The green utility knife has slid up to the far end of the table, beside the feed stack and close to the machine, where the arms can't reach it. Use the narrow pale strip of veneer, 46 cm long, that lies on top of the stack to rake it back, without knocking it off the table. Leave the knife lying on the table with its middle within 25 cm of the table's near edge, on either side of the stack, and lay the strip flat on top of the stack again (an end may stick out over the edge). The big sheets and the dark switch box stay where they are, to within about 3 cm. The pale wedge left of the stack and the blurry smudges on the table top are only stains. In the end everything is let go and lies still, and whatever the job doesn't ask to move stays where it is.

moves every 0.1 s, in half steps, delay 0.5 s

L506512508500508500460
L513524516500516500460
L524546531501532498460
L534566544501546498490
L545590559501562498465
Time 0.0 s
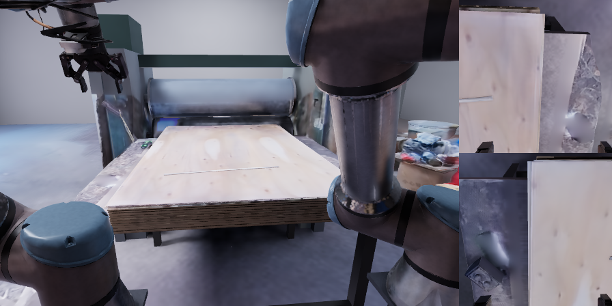C517 R608511450494588546401499490088 L411514430493589544401498488087

L553608571503574497480
L561620577503582497492
L564628582503588497492
L565630584503590497500
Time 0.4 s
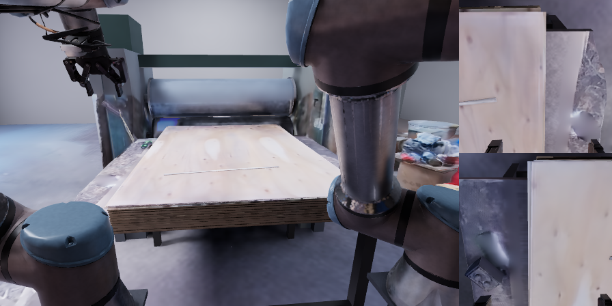C517 R608511450494588546401499490088 L413516431496589545400498495067

L567632585503592497500
L567634585504592495500
L567634585504592495500
L565634584504592495500
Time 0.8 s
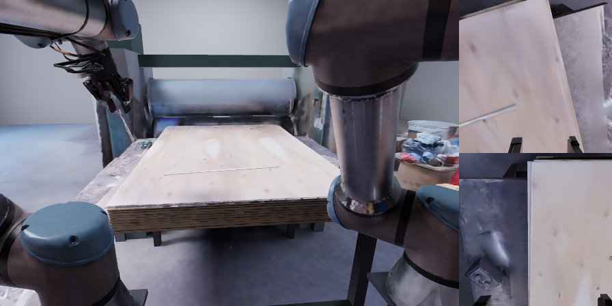C517 R608511450494588546401499490088 L419528439510589544403499523040

L565636584504592495500
L564630582504590495500
L562628581503588497500
L556622573503578497500
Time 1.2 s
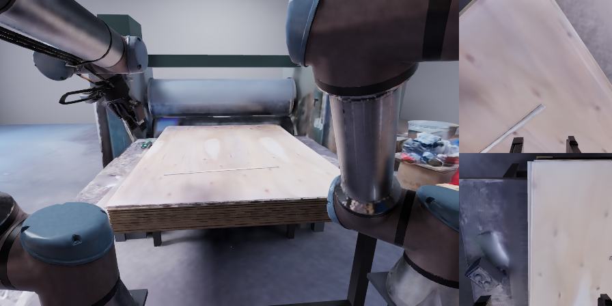C517 R608511450494588546401499489088 L427544450527589538418500558039

L551618567503566497500
L543610554500550497500
L536602544500536497500
L527586533501522498500
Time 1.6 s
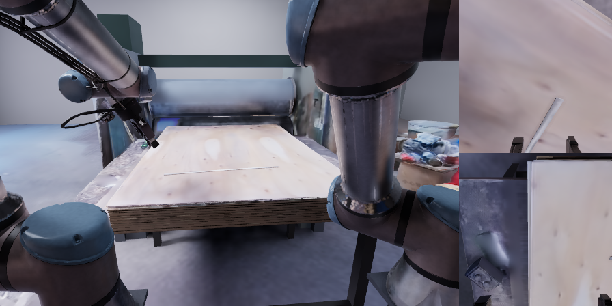C517 R608511450494588546401499489088 L435560460541588526446500584039

L521574525501512498500
L513552516500506500500
L508534509
L505520504
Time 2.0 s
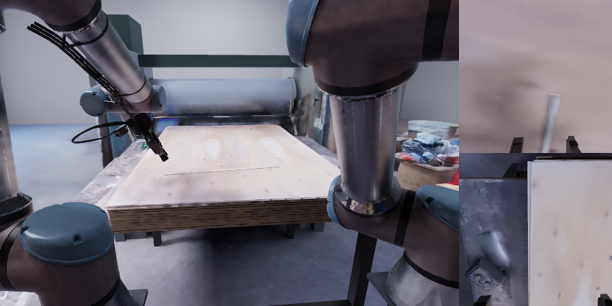C517 R608511450494588546401499489088 L441574468547587513472500596039

L502510501
L502506501
hold
hold
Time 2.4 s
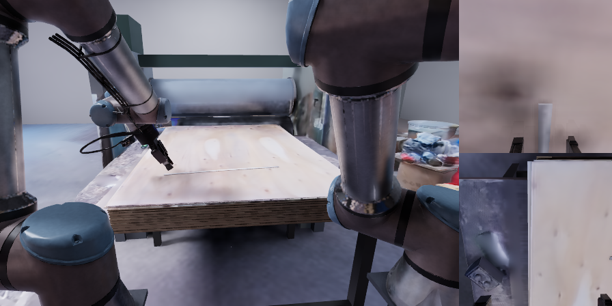C517 R608511450494588546401499489088 L444583471549587510479500598039

hold
hold
hold
L497506497501500498481
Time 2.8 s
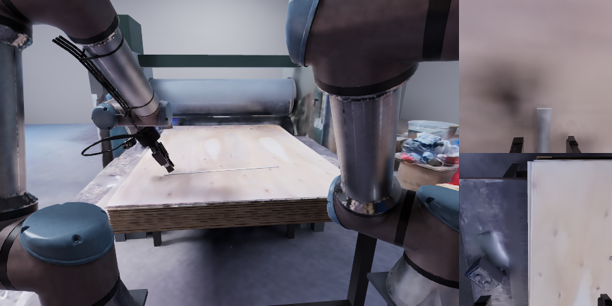C517 R608511450494588546401499489088 L444585472549587510480500598039

L493516496501500498481
L493520496501500498481
L493522496
L495516496500500500494
L497510497
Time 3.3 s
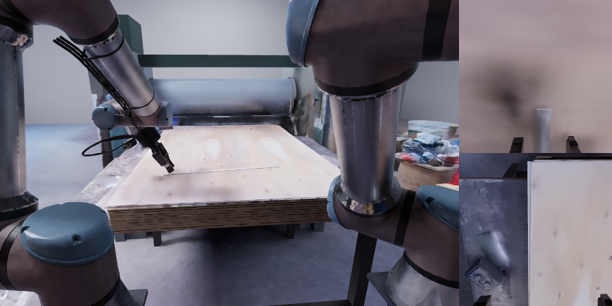C517 R608511450494588546401499489088 L444585472549587510480500598039

L498506499
hold
hold
L498504499
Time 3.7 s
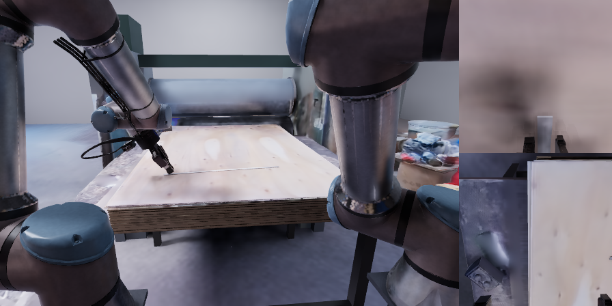C517 R608511450494588546401499489088 L444587471549587510480500598020

hold
hold
hold
hold
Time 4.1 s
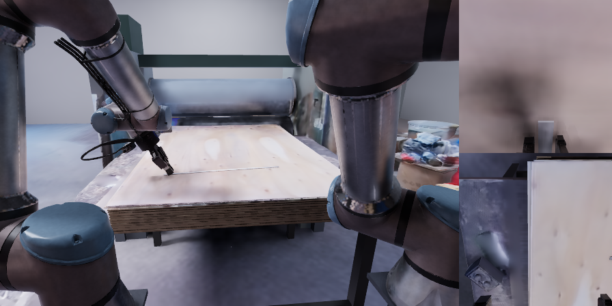C517 R608511450494588546401499489088 L444588471549587510480500598020

hold
L502502501
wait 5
L500502500500500500479
L500502500500500500479
L500502500500500500479
hold
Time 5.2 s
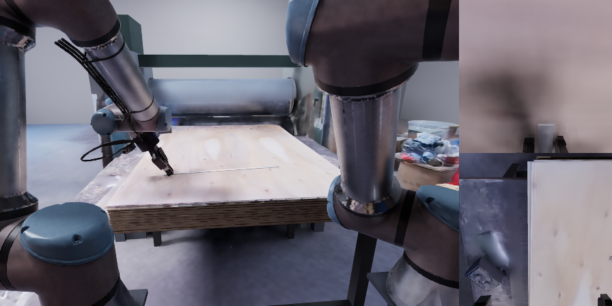C517 R608511450494588546401499489088 L443589471549587510480500598020

L500502500500500500487
L500502500500500500487
L497484500500500500487
L495466503500498500490
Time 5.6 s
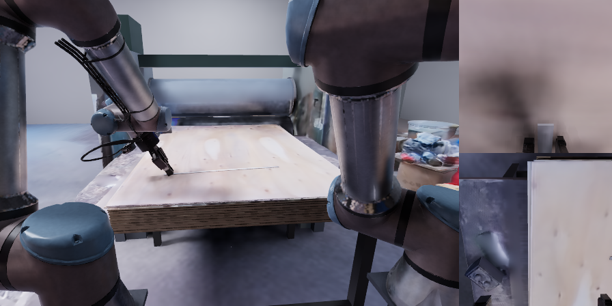C517 R608511450494588546401499489088 L443589471549587510480500598016

L467458524500486500490
L439452548500476500490
L406464575500462500490
L379474594500452500490
L363488607500444500490
L352492614500440500490
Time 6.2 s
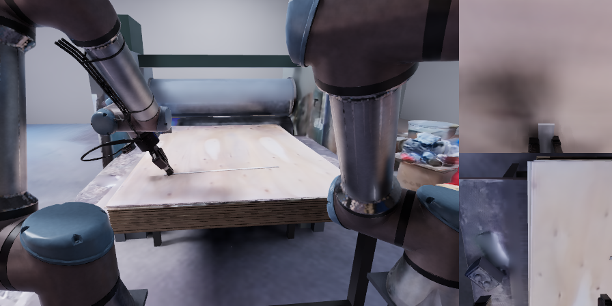C517 R608511450494588546401499490088 L443588471549587510479500598012

L348496618500438500490
L346496618500438500490
L344498620500438500490
L344498620500438500490
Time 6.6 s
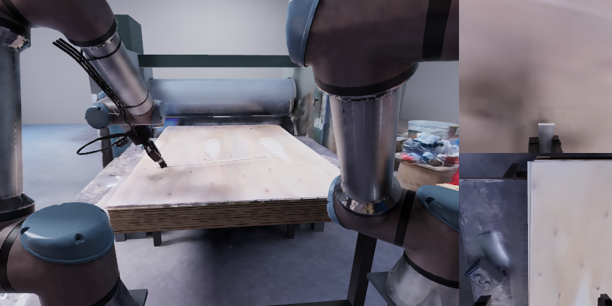C517 R608511450494588546401499490088 L434584479547587517466500594012

L348500615500440500490
L355500610502442501490
L375514593502454501490
L393526580502466501490
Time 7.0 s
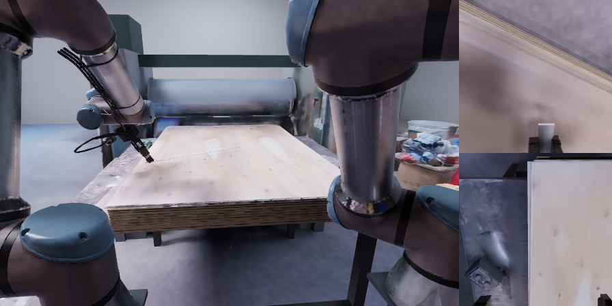C517 R608511450494588546401499490088 L416583493541587528444500583012

L420536561501478498490
L441540545501488498490
L463530529501494498490
L477520518
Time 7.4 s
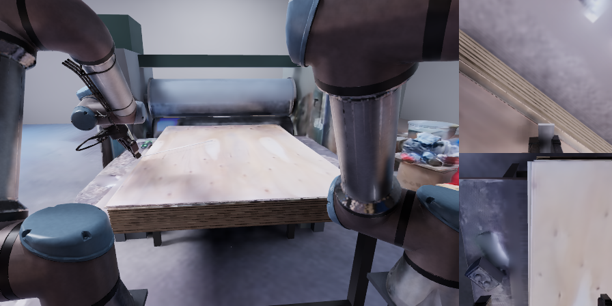C517 R608511450494588546401499490088 L398583507533587537425500566012

L487510510
L493504505
L496500502
hold
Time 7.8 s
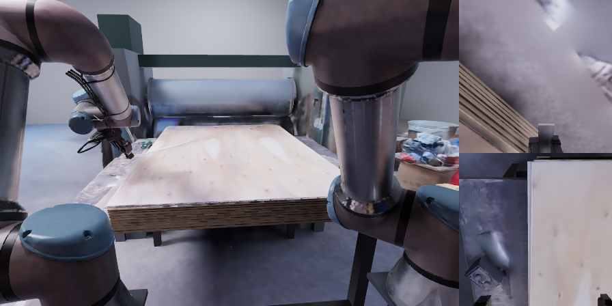C517 R608511450494588546401499490088 L387587515529587541418500557012

hold
L503496500
L503496500
L503496500
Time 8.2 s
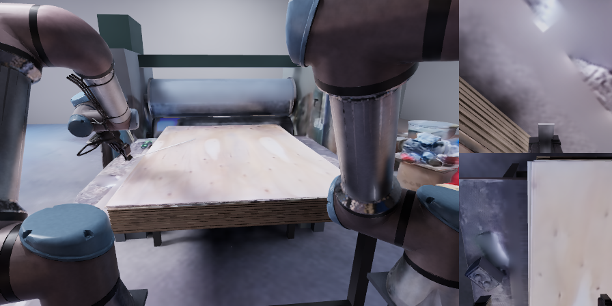C517 R608511450494588546401499490088 L385590516529587541418500557012

L503496500
hold
hold
hold
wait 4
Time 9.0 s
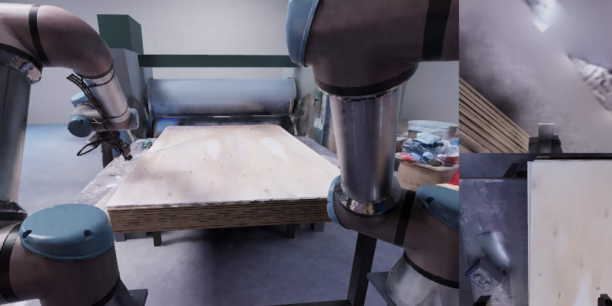C517 R608511450494588546401499490088 L385589516529586541418500557012

L498504499500500500517
L498504499500500500517
L498508499508500494517
L498514499517500489517
L497516497527500481511
L498522496532500477500
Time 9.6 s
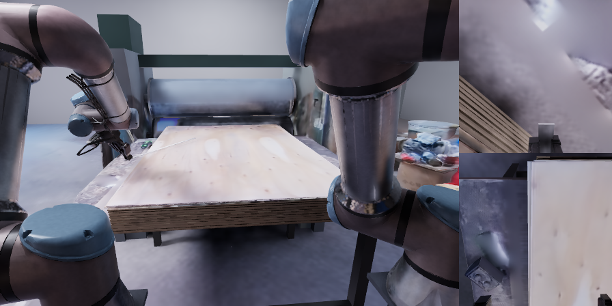C517 R608511450494588546401499490088 L385589516529586541418500557012

L498520496536500476500
L498520496538500474500
L498516496528500479500
L498512496519500487500
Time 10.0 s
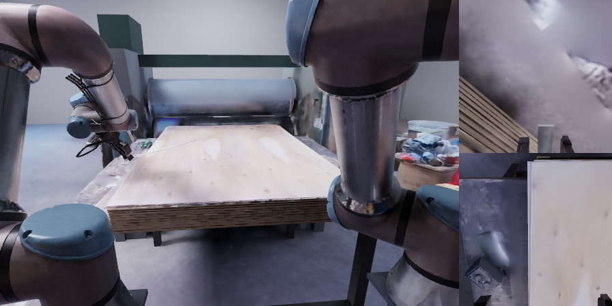C517 R608511450494588546401499490088 L385589516530585544418500557029

L500508497509500492500
L500506497505500497500
L501504498
hold
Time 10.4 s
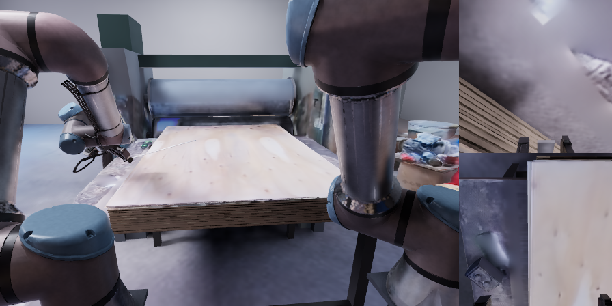C517 R608511450494588546401499489088 L385592516538574556418500557029

hold
hold
L500502500498500499470
L500500500498500499470
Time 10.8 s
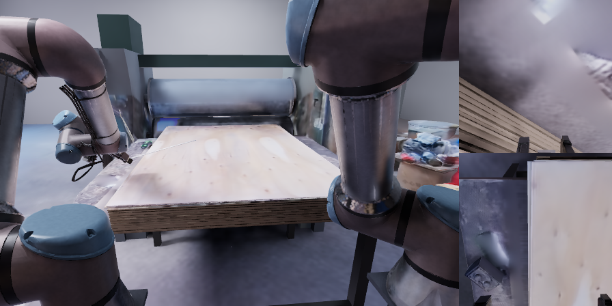C517 R608511450494588546401499489088 L385592516541569560418500557029

L500500500498500499470
hold
L499498502500500500483
L499498502500500500486
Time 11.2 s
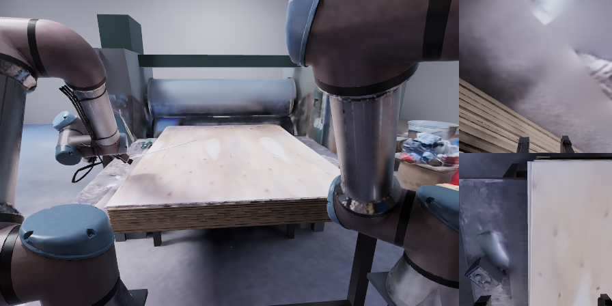C517 R608511450494588546401499489088 L385593516541568560418500557029

L499498502500500500486
L500500500500500500486
hold
hold
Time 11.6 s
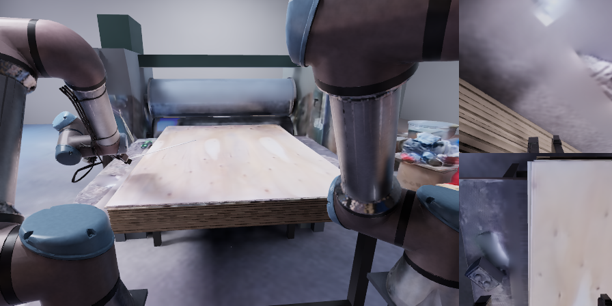C517 R608511450494588546401499489088 L385593516542568560418501557014

L492482506
L484464513
L461456530500494503490
L443448546502492504490
L418456567502484507490
L399468583504480508490
L386482595502476510490
L380488603504474511490
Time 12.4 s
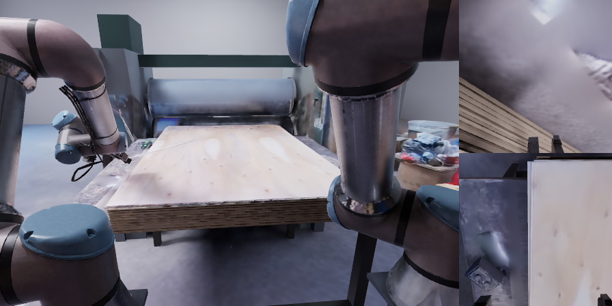C517 R608511450494588546401499489088 L384592516542569560417501556014

L377492609504474511490
L376496613504474511490
L378498617502474510490
L378500620502472510490
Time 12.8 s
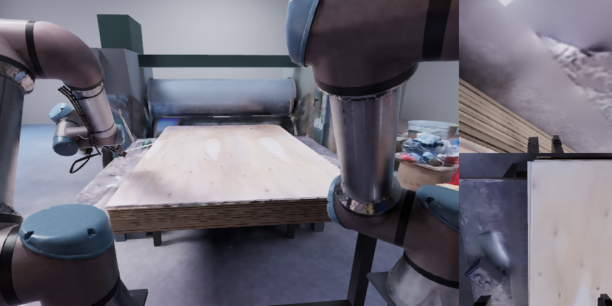C517 R608511450494588546401499489088 L375586524537569563415498552014

L379500623502472510490
L380502624504472511490
L384520622502474510490
L390538619501476511490
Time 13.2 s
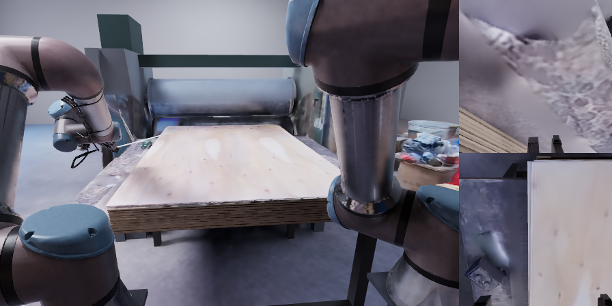C517 R608511450494588546401499489088 L361585537527569567410493542014

L401558608499478510490
L412574598498480509490
L426578584496482507490
L435578574498486506490
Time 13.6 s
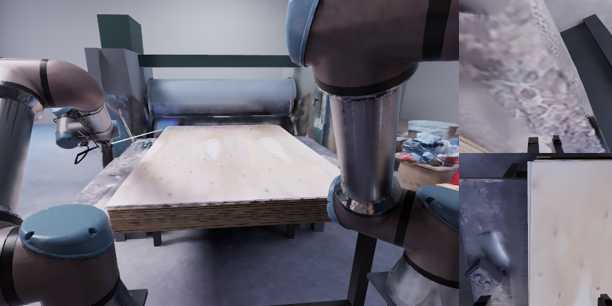C517 R608511450494588546401499489088 L346585551516569570406489532014

L450568560498488506490
L462558549499490504490
L474540533497494503490
L485526521
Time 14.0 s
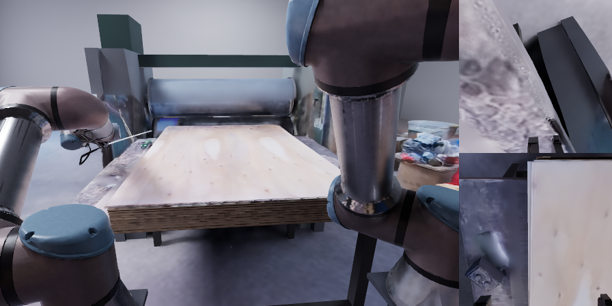C517 R608511450494588546401499489088 L334591565506570571404485523014

L493514512
L496508505
L499504502
hold
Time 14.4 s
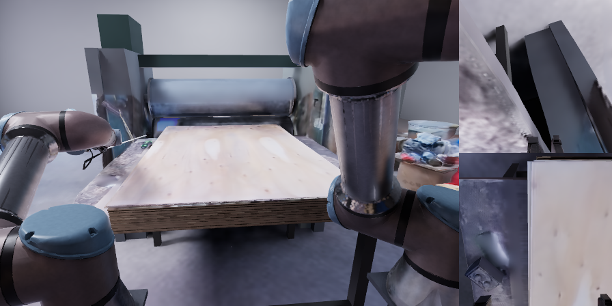C517 R608511450494588546401499489088 L327599573501570571403483518014

hold
hold
hold
hold
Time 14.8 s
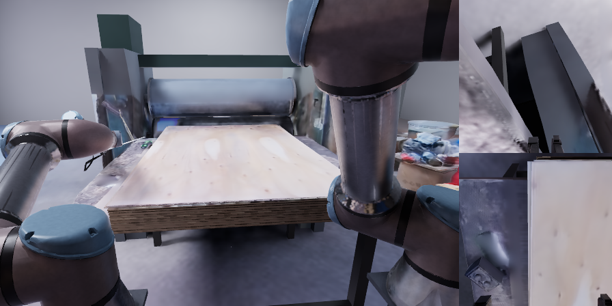C517 R608511450494588546401499489088 L325601575499571570403483517014

hold
L500522500
L500542500
L509552502501502498490
L515558504501504498490
L525542505501508498490
L532530506500512500490
L534516503500516500490
L534510500500520500490
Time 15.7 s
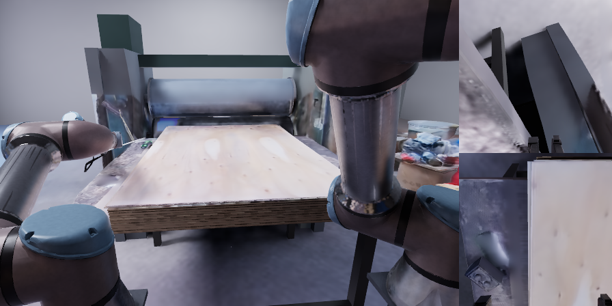C517 R608511450494588546401499489088 L325603575499571570403483517014

L531506497500522500490
L528504495500524500490
L523502491500524500490
L520500488500524500490
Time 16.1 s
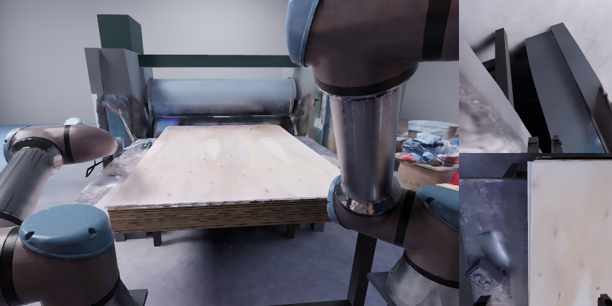C517 R608511450494588546401499489088 L328609575502571571403483519014

L520498485500524500490
L520498483500524500490
L506498474500524500490
L494496466500524500490
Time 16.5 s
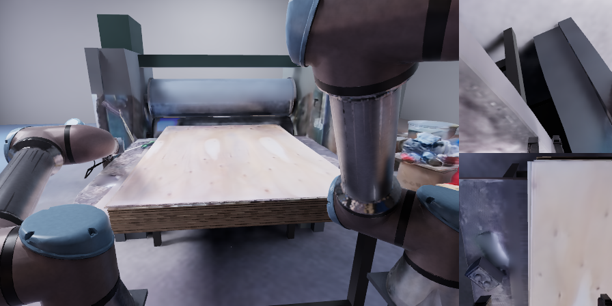C517 R608511450494588546401499489088 L332610575508571570406483528014

L469490450503526500490
L448490435503528500490
L430490418501530498490
L421490405500532500490
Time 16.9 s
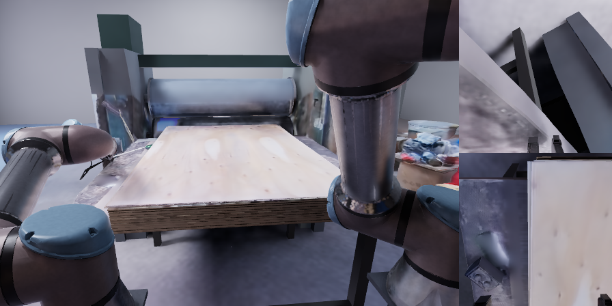C517 R608511450494588546401499489088 L334611574515571569409483537014

L415492392500534500490
L413490385503534500490
L415492381503536500490
L417496378504536498490
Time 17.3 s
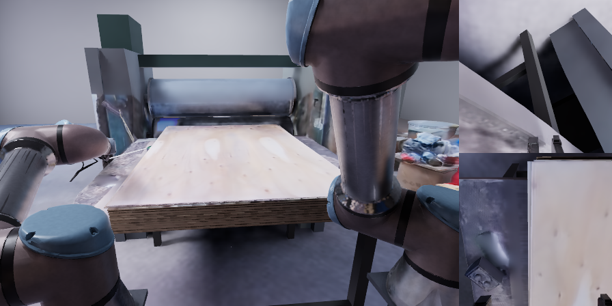C517 R608511450494588546401499489088 L332611568522571567413483547014

L425498374504534498490
L432498372504532498490
L451494357503526500490
L466496341501520498490
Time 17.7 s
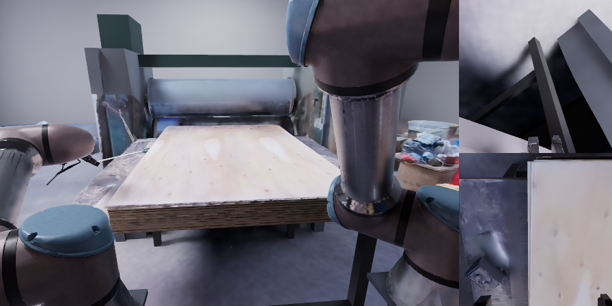C517 R608511450494588546401499489088 L322611556531571563421483559014

L488494322501512498490
L502492308501508498490
L511492297
L517490290500502500490
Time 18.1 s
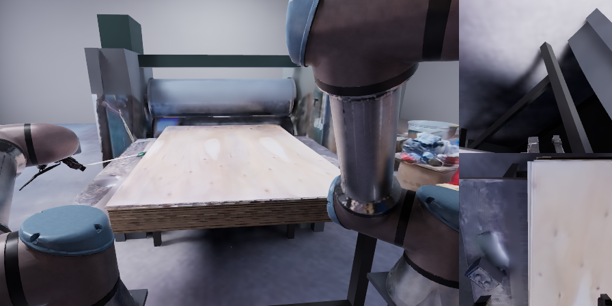C517 R608511450494588546401499489088 L313612541541570558430483569014

L520492287498500499490
L521492285497500497490
L524492285495500496490
L524492285494500495490
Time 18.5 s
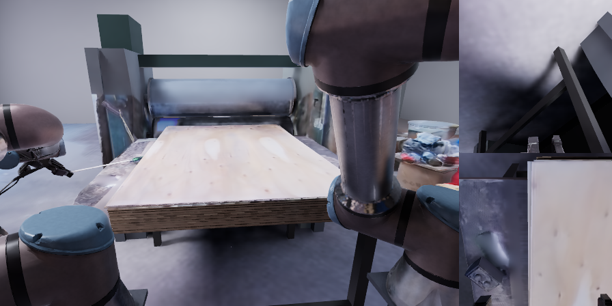C517 R608511450494588546401499489088 L310612521545570556434484574014

L524494285494500495490
L523494287492498494490
L523494287494498492490
L523494287494498492490
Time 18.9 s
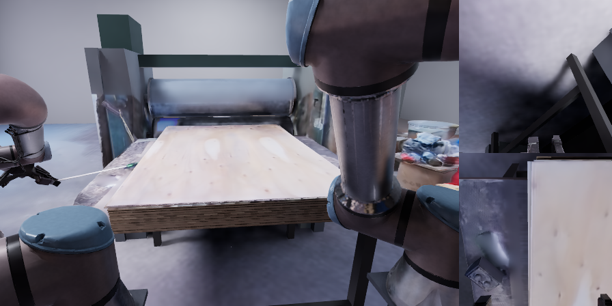C517 R608511450494588546401499489088 L312612495546570555435485574014

L523494287495500493490
L524496285494500495490
L522496294494500495490
L523496302494500495490
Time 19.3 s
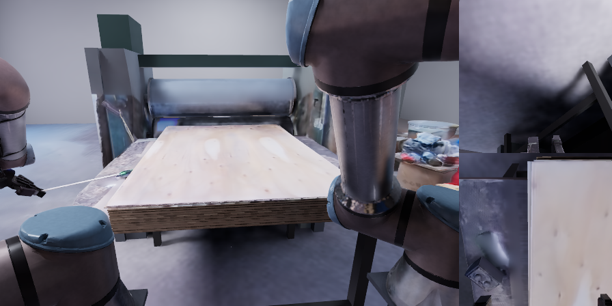C517 R608511450494588546401499489088 L315612470547570553434488575014

L520496324494500495490
L518496342495500496490
L513496373
L511496397
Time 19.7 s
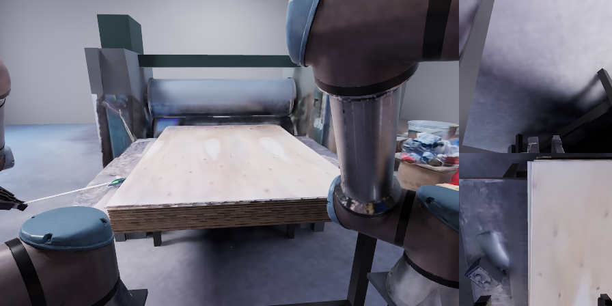C517 R608511450494588546401499489088 L318612444549570551434492575014

L507496430
L505496457
L501496477
L499496489
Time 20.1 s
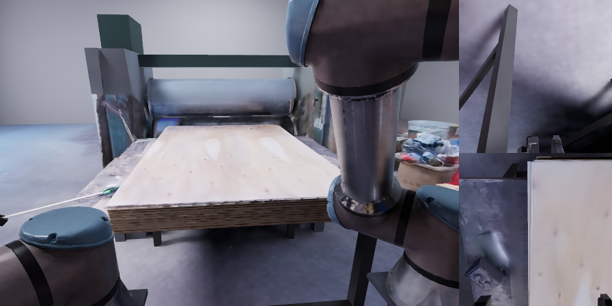C517 R608511450494588546401499489088 L320612422551571549434496575014

L500496494
L500496497
L498496499
hold
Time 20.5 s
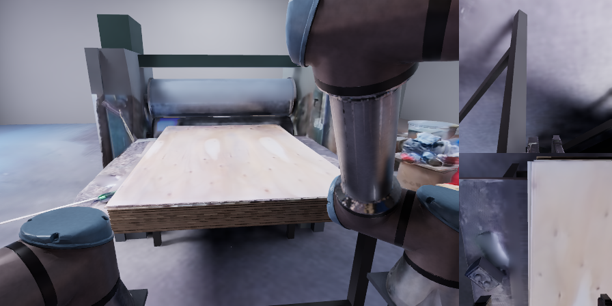C517 R608511450494588546401499489088 L321612412551571549434497575014

hold
hold
hold
hold
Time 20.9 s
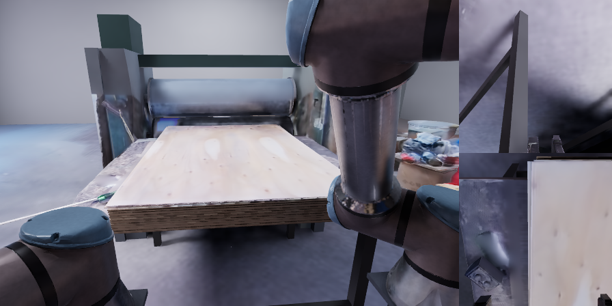C517 R608511450494588546401499489088 L321612411551571549434496575014

L485488506
L468478510
L446454515498500499490
L428436518
L441402511498498493490
L458374504501496490490
L505370507501496490490
L544372516501496490490
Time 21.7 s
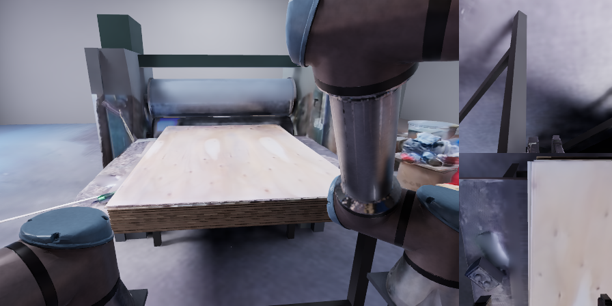C517 R608511450494588546401499489088 L320610412551571549434496575014

L601408535501498493490
L647442555
L680470568
L700486576
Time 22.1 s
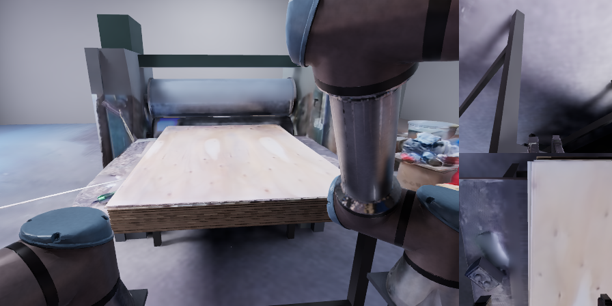C517 R608511450494588546401499489088 L313599413552570549433498574014

L711496581
L716500582
L717502583
L717502583
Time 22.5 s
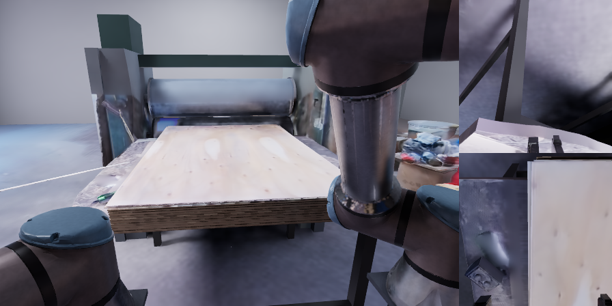C517 R608511450494588546401499489088 L322587417554568550432500574014

L713502580
L707502577
L688506572
L669510566
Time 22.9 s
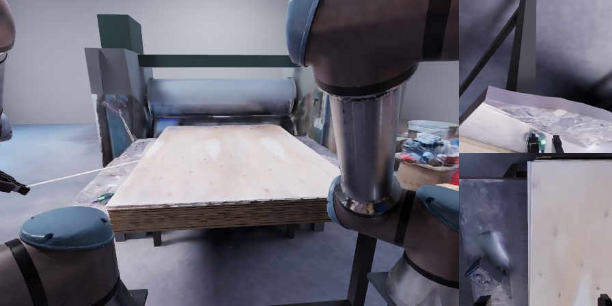C517 R608511450494588546401499489088 L346586427554568550432500574014

L637522561
L611534554
L582538545
L562540539
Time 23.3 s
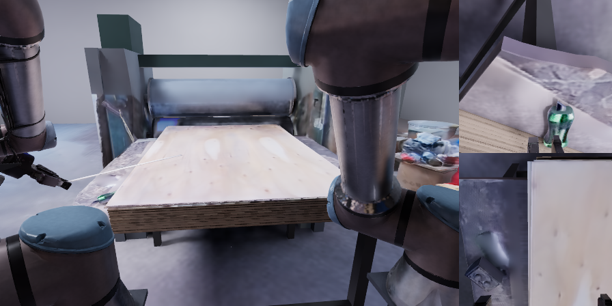C517 R608511450494588546401499489088 L372586437554568550432500574014

L539532525
L524522515
L515514507
L509510502
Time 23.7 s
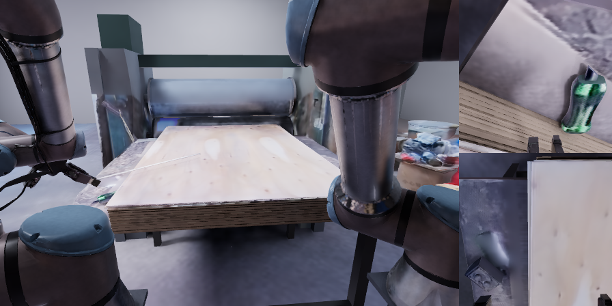C517 R608511450494588546401499489088 L389588445554568550432500574014

L504506501
L503506500
hold
hold
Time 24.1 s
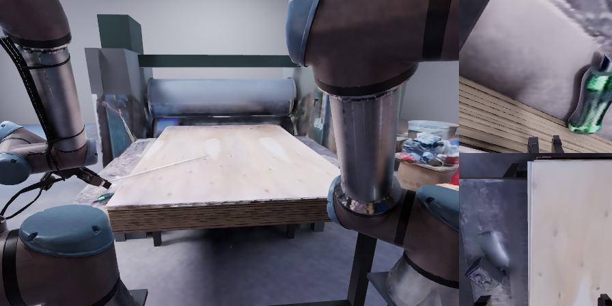C517 R608511450494588546401499489088 L395591449554568550432500574014

hold
hold
hold
L498498499500500500534
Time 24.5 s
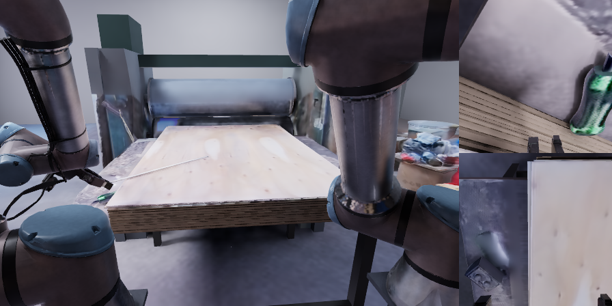C517 R608511450494588546401499489088 L395592449554568550432500574014

L498496499500500500534
L498496499500500500534
L500496500500500500534
L491476495500500500526
L485456487500500500511
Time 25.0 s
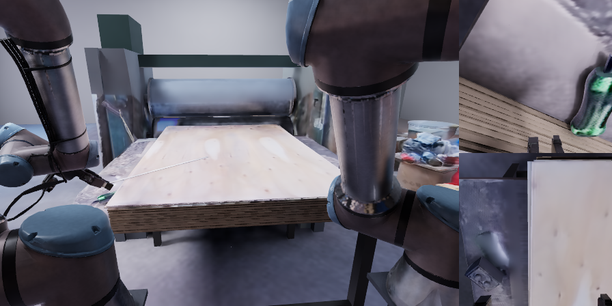C517 R608511450494588546401499489088 L396592449554568550432500574014

L474426478
L466402469
L463398466
L463398466
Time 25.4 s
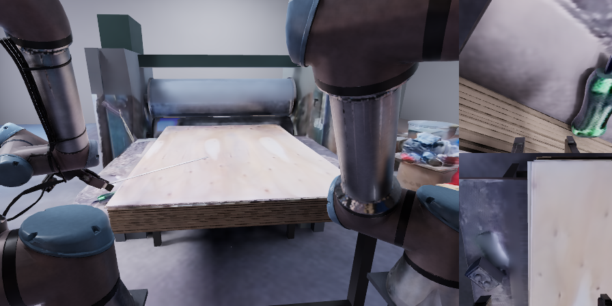C517 R608511450494588546401499489088 L395592449554568549432501574042

L472424474
L483450483
L491472489
L495486496
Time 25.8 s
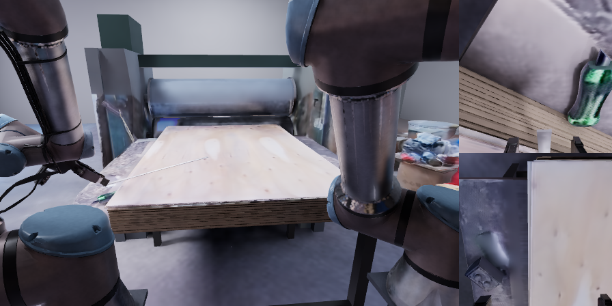C517 R608511450494588546401499489088 L393585446554568549432501574047

L498494499
hold
hold
hold
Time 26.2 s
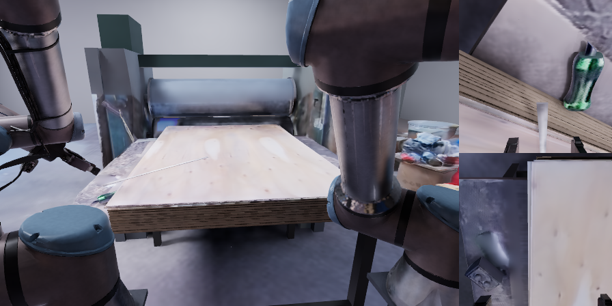C517 R608511450494588546401499489088 L389575443554568549432501574047

hold
hold
hold
hold
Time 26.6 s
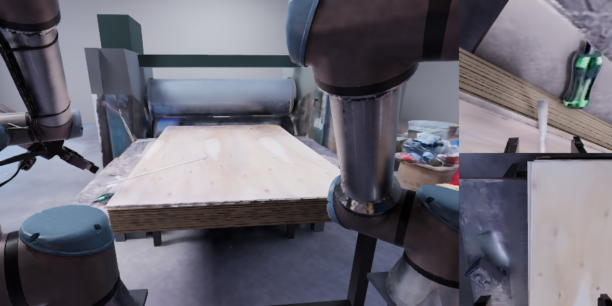C517 R608511450494588546401499489088 L389574443554568549432501574047

hold
hold
hold
hold
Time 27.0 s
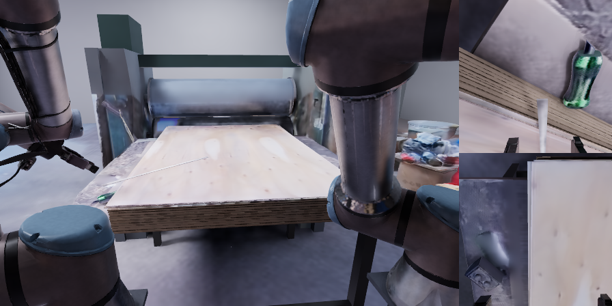C517 R608511450494588546401499489088 L389574443554568549432501574047

hold
hold
hold
hold
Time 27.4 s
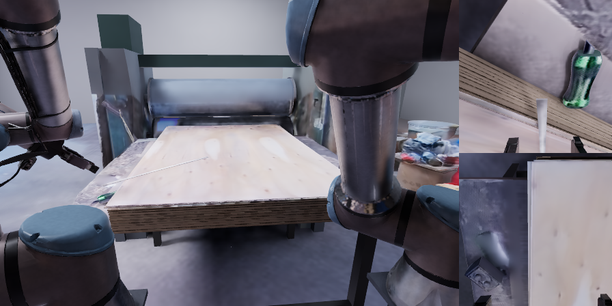C517 R608511450494588546401499489088 L389574443554568549432500574047

done
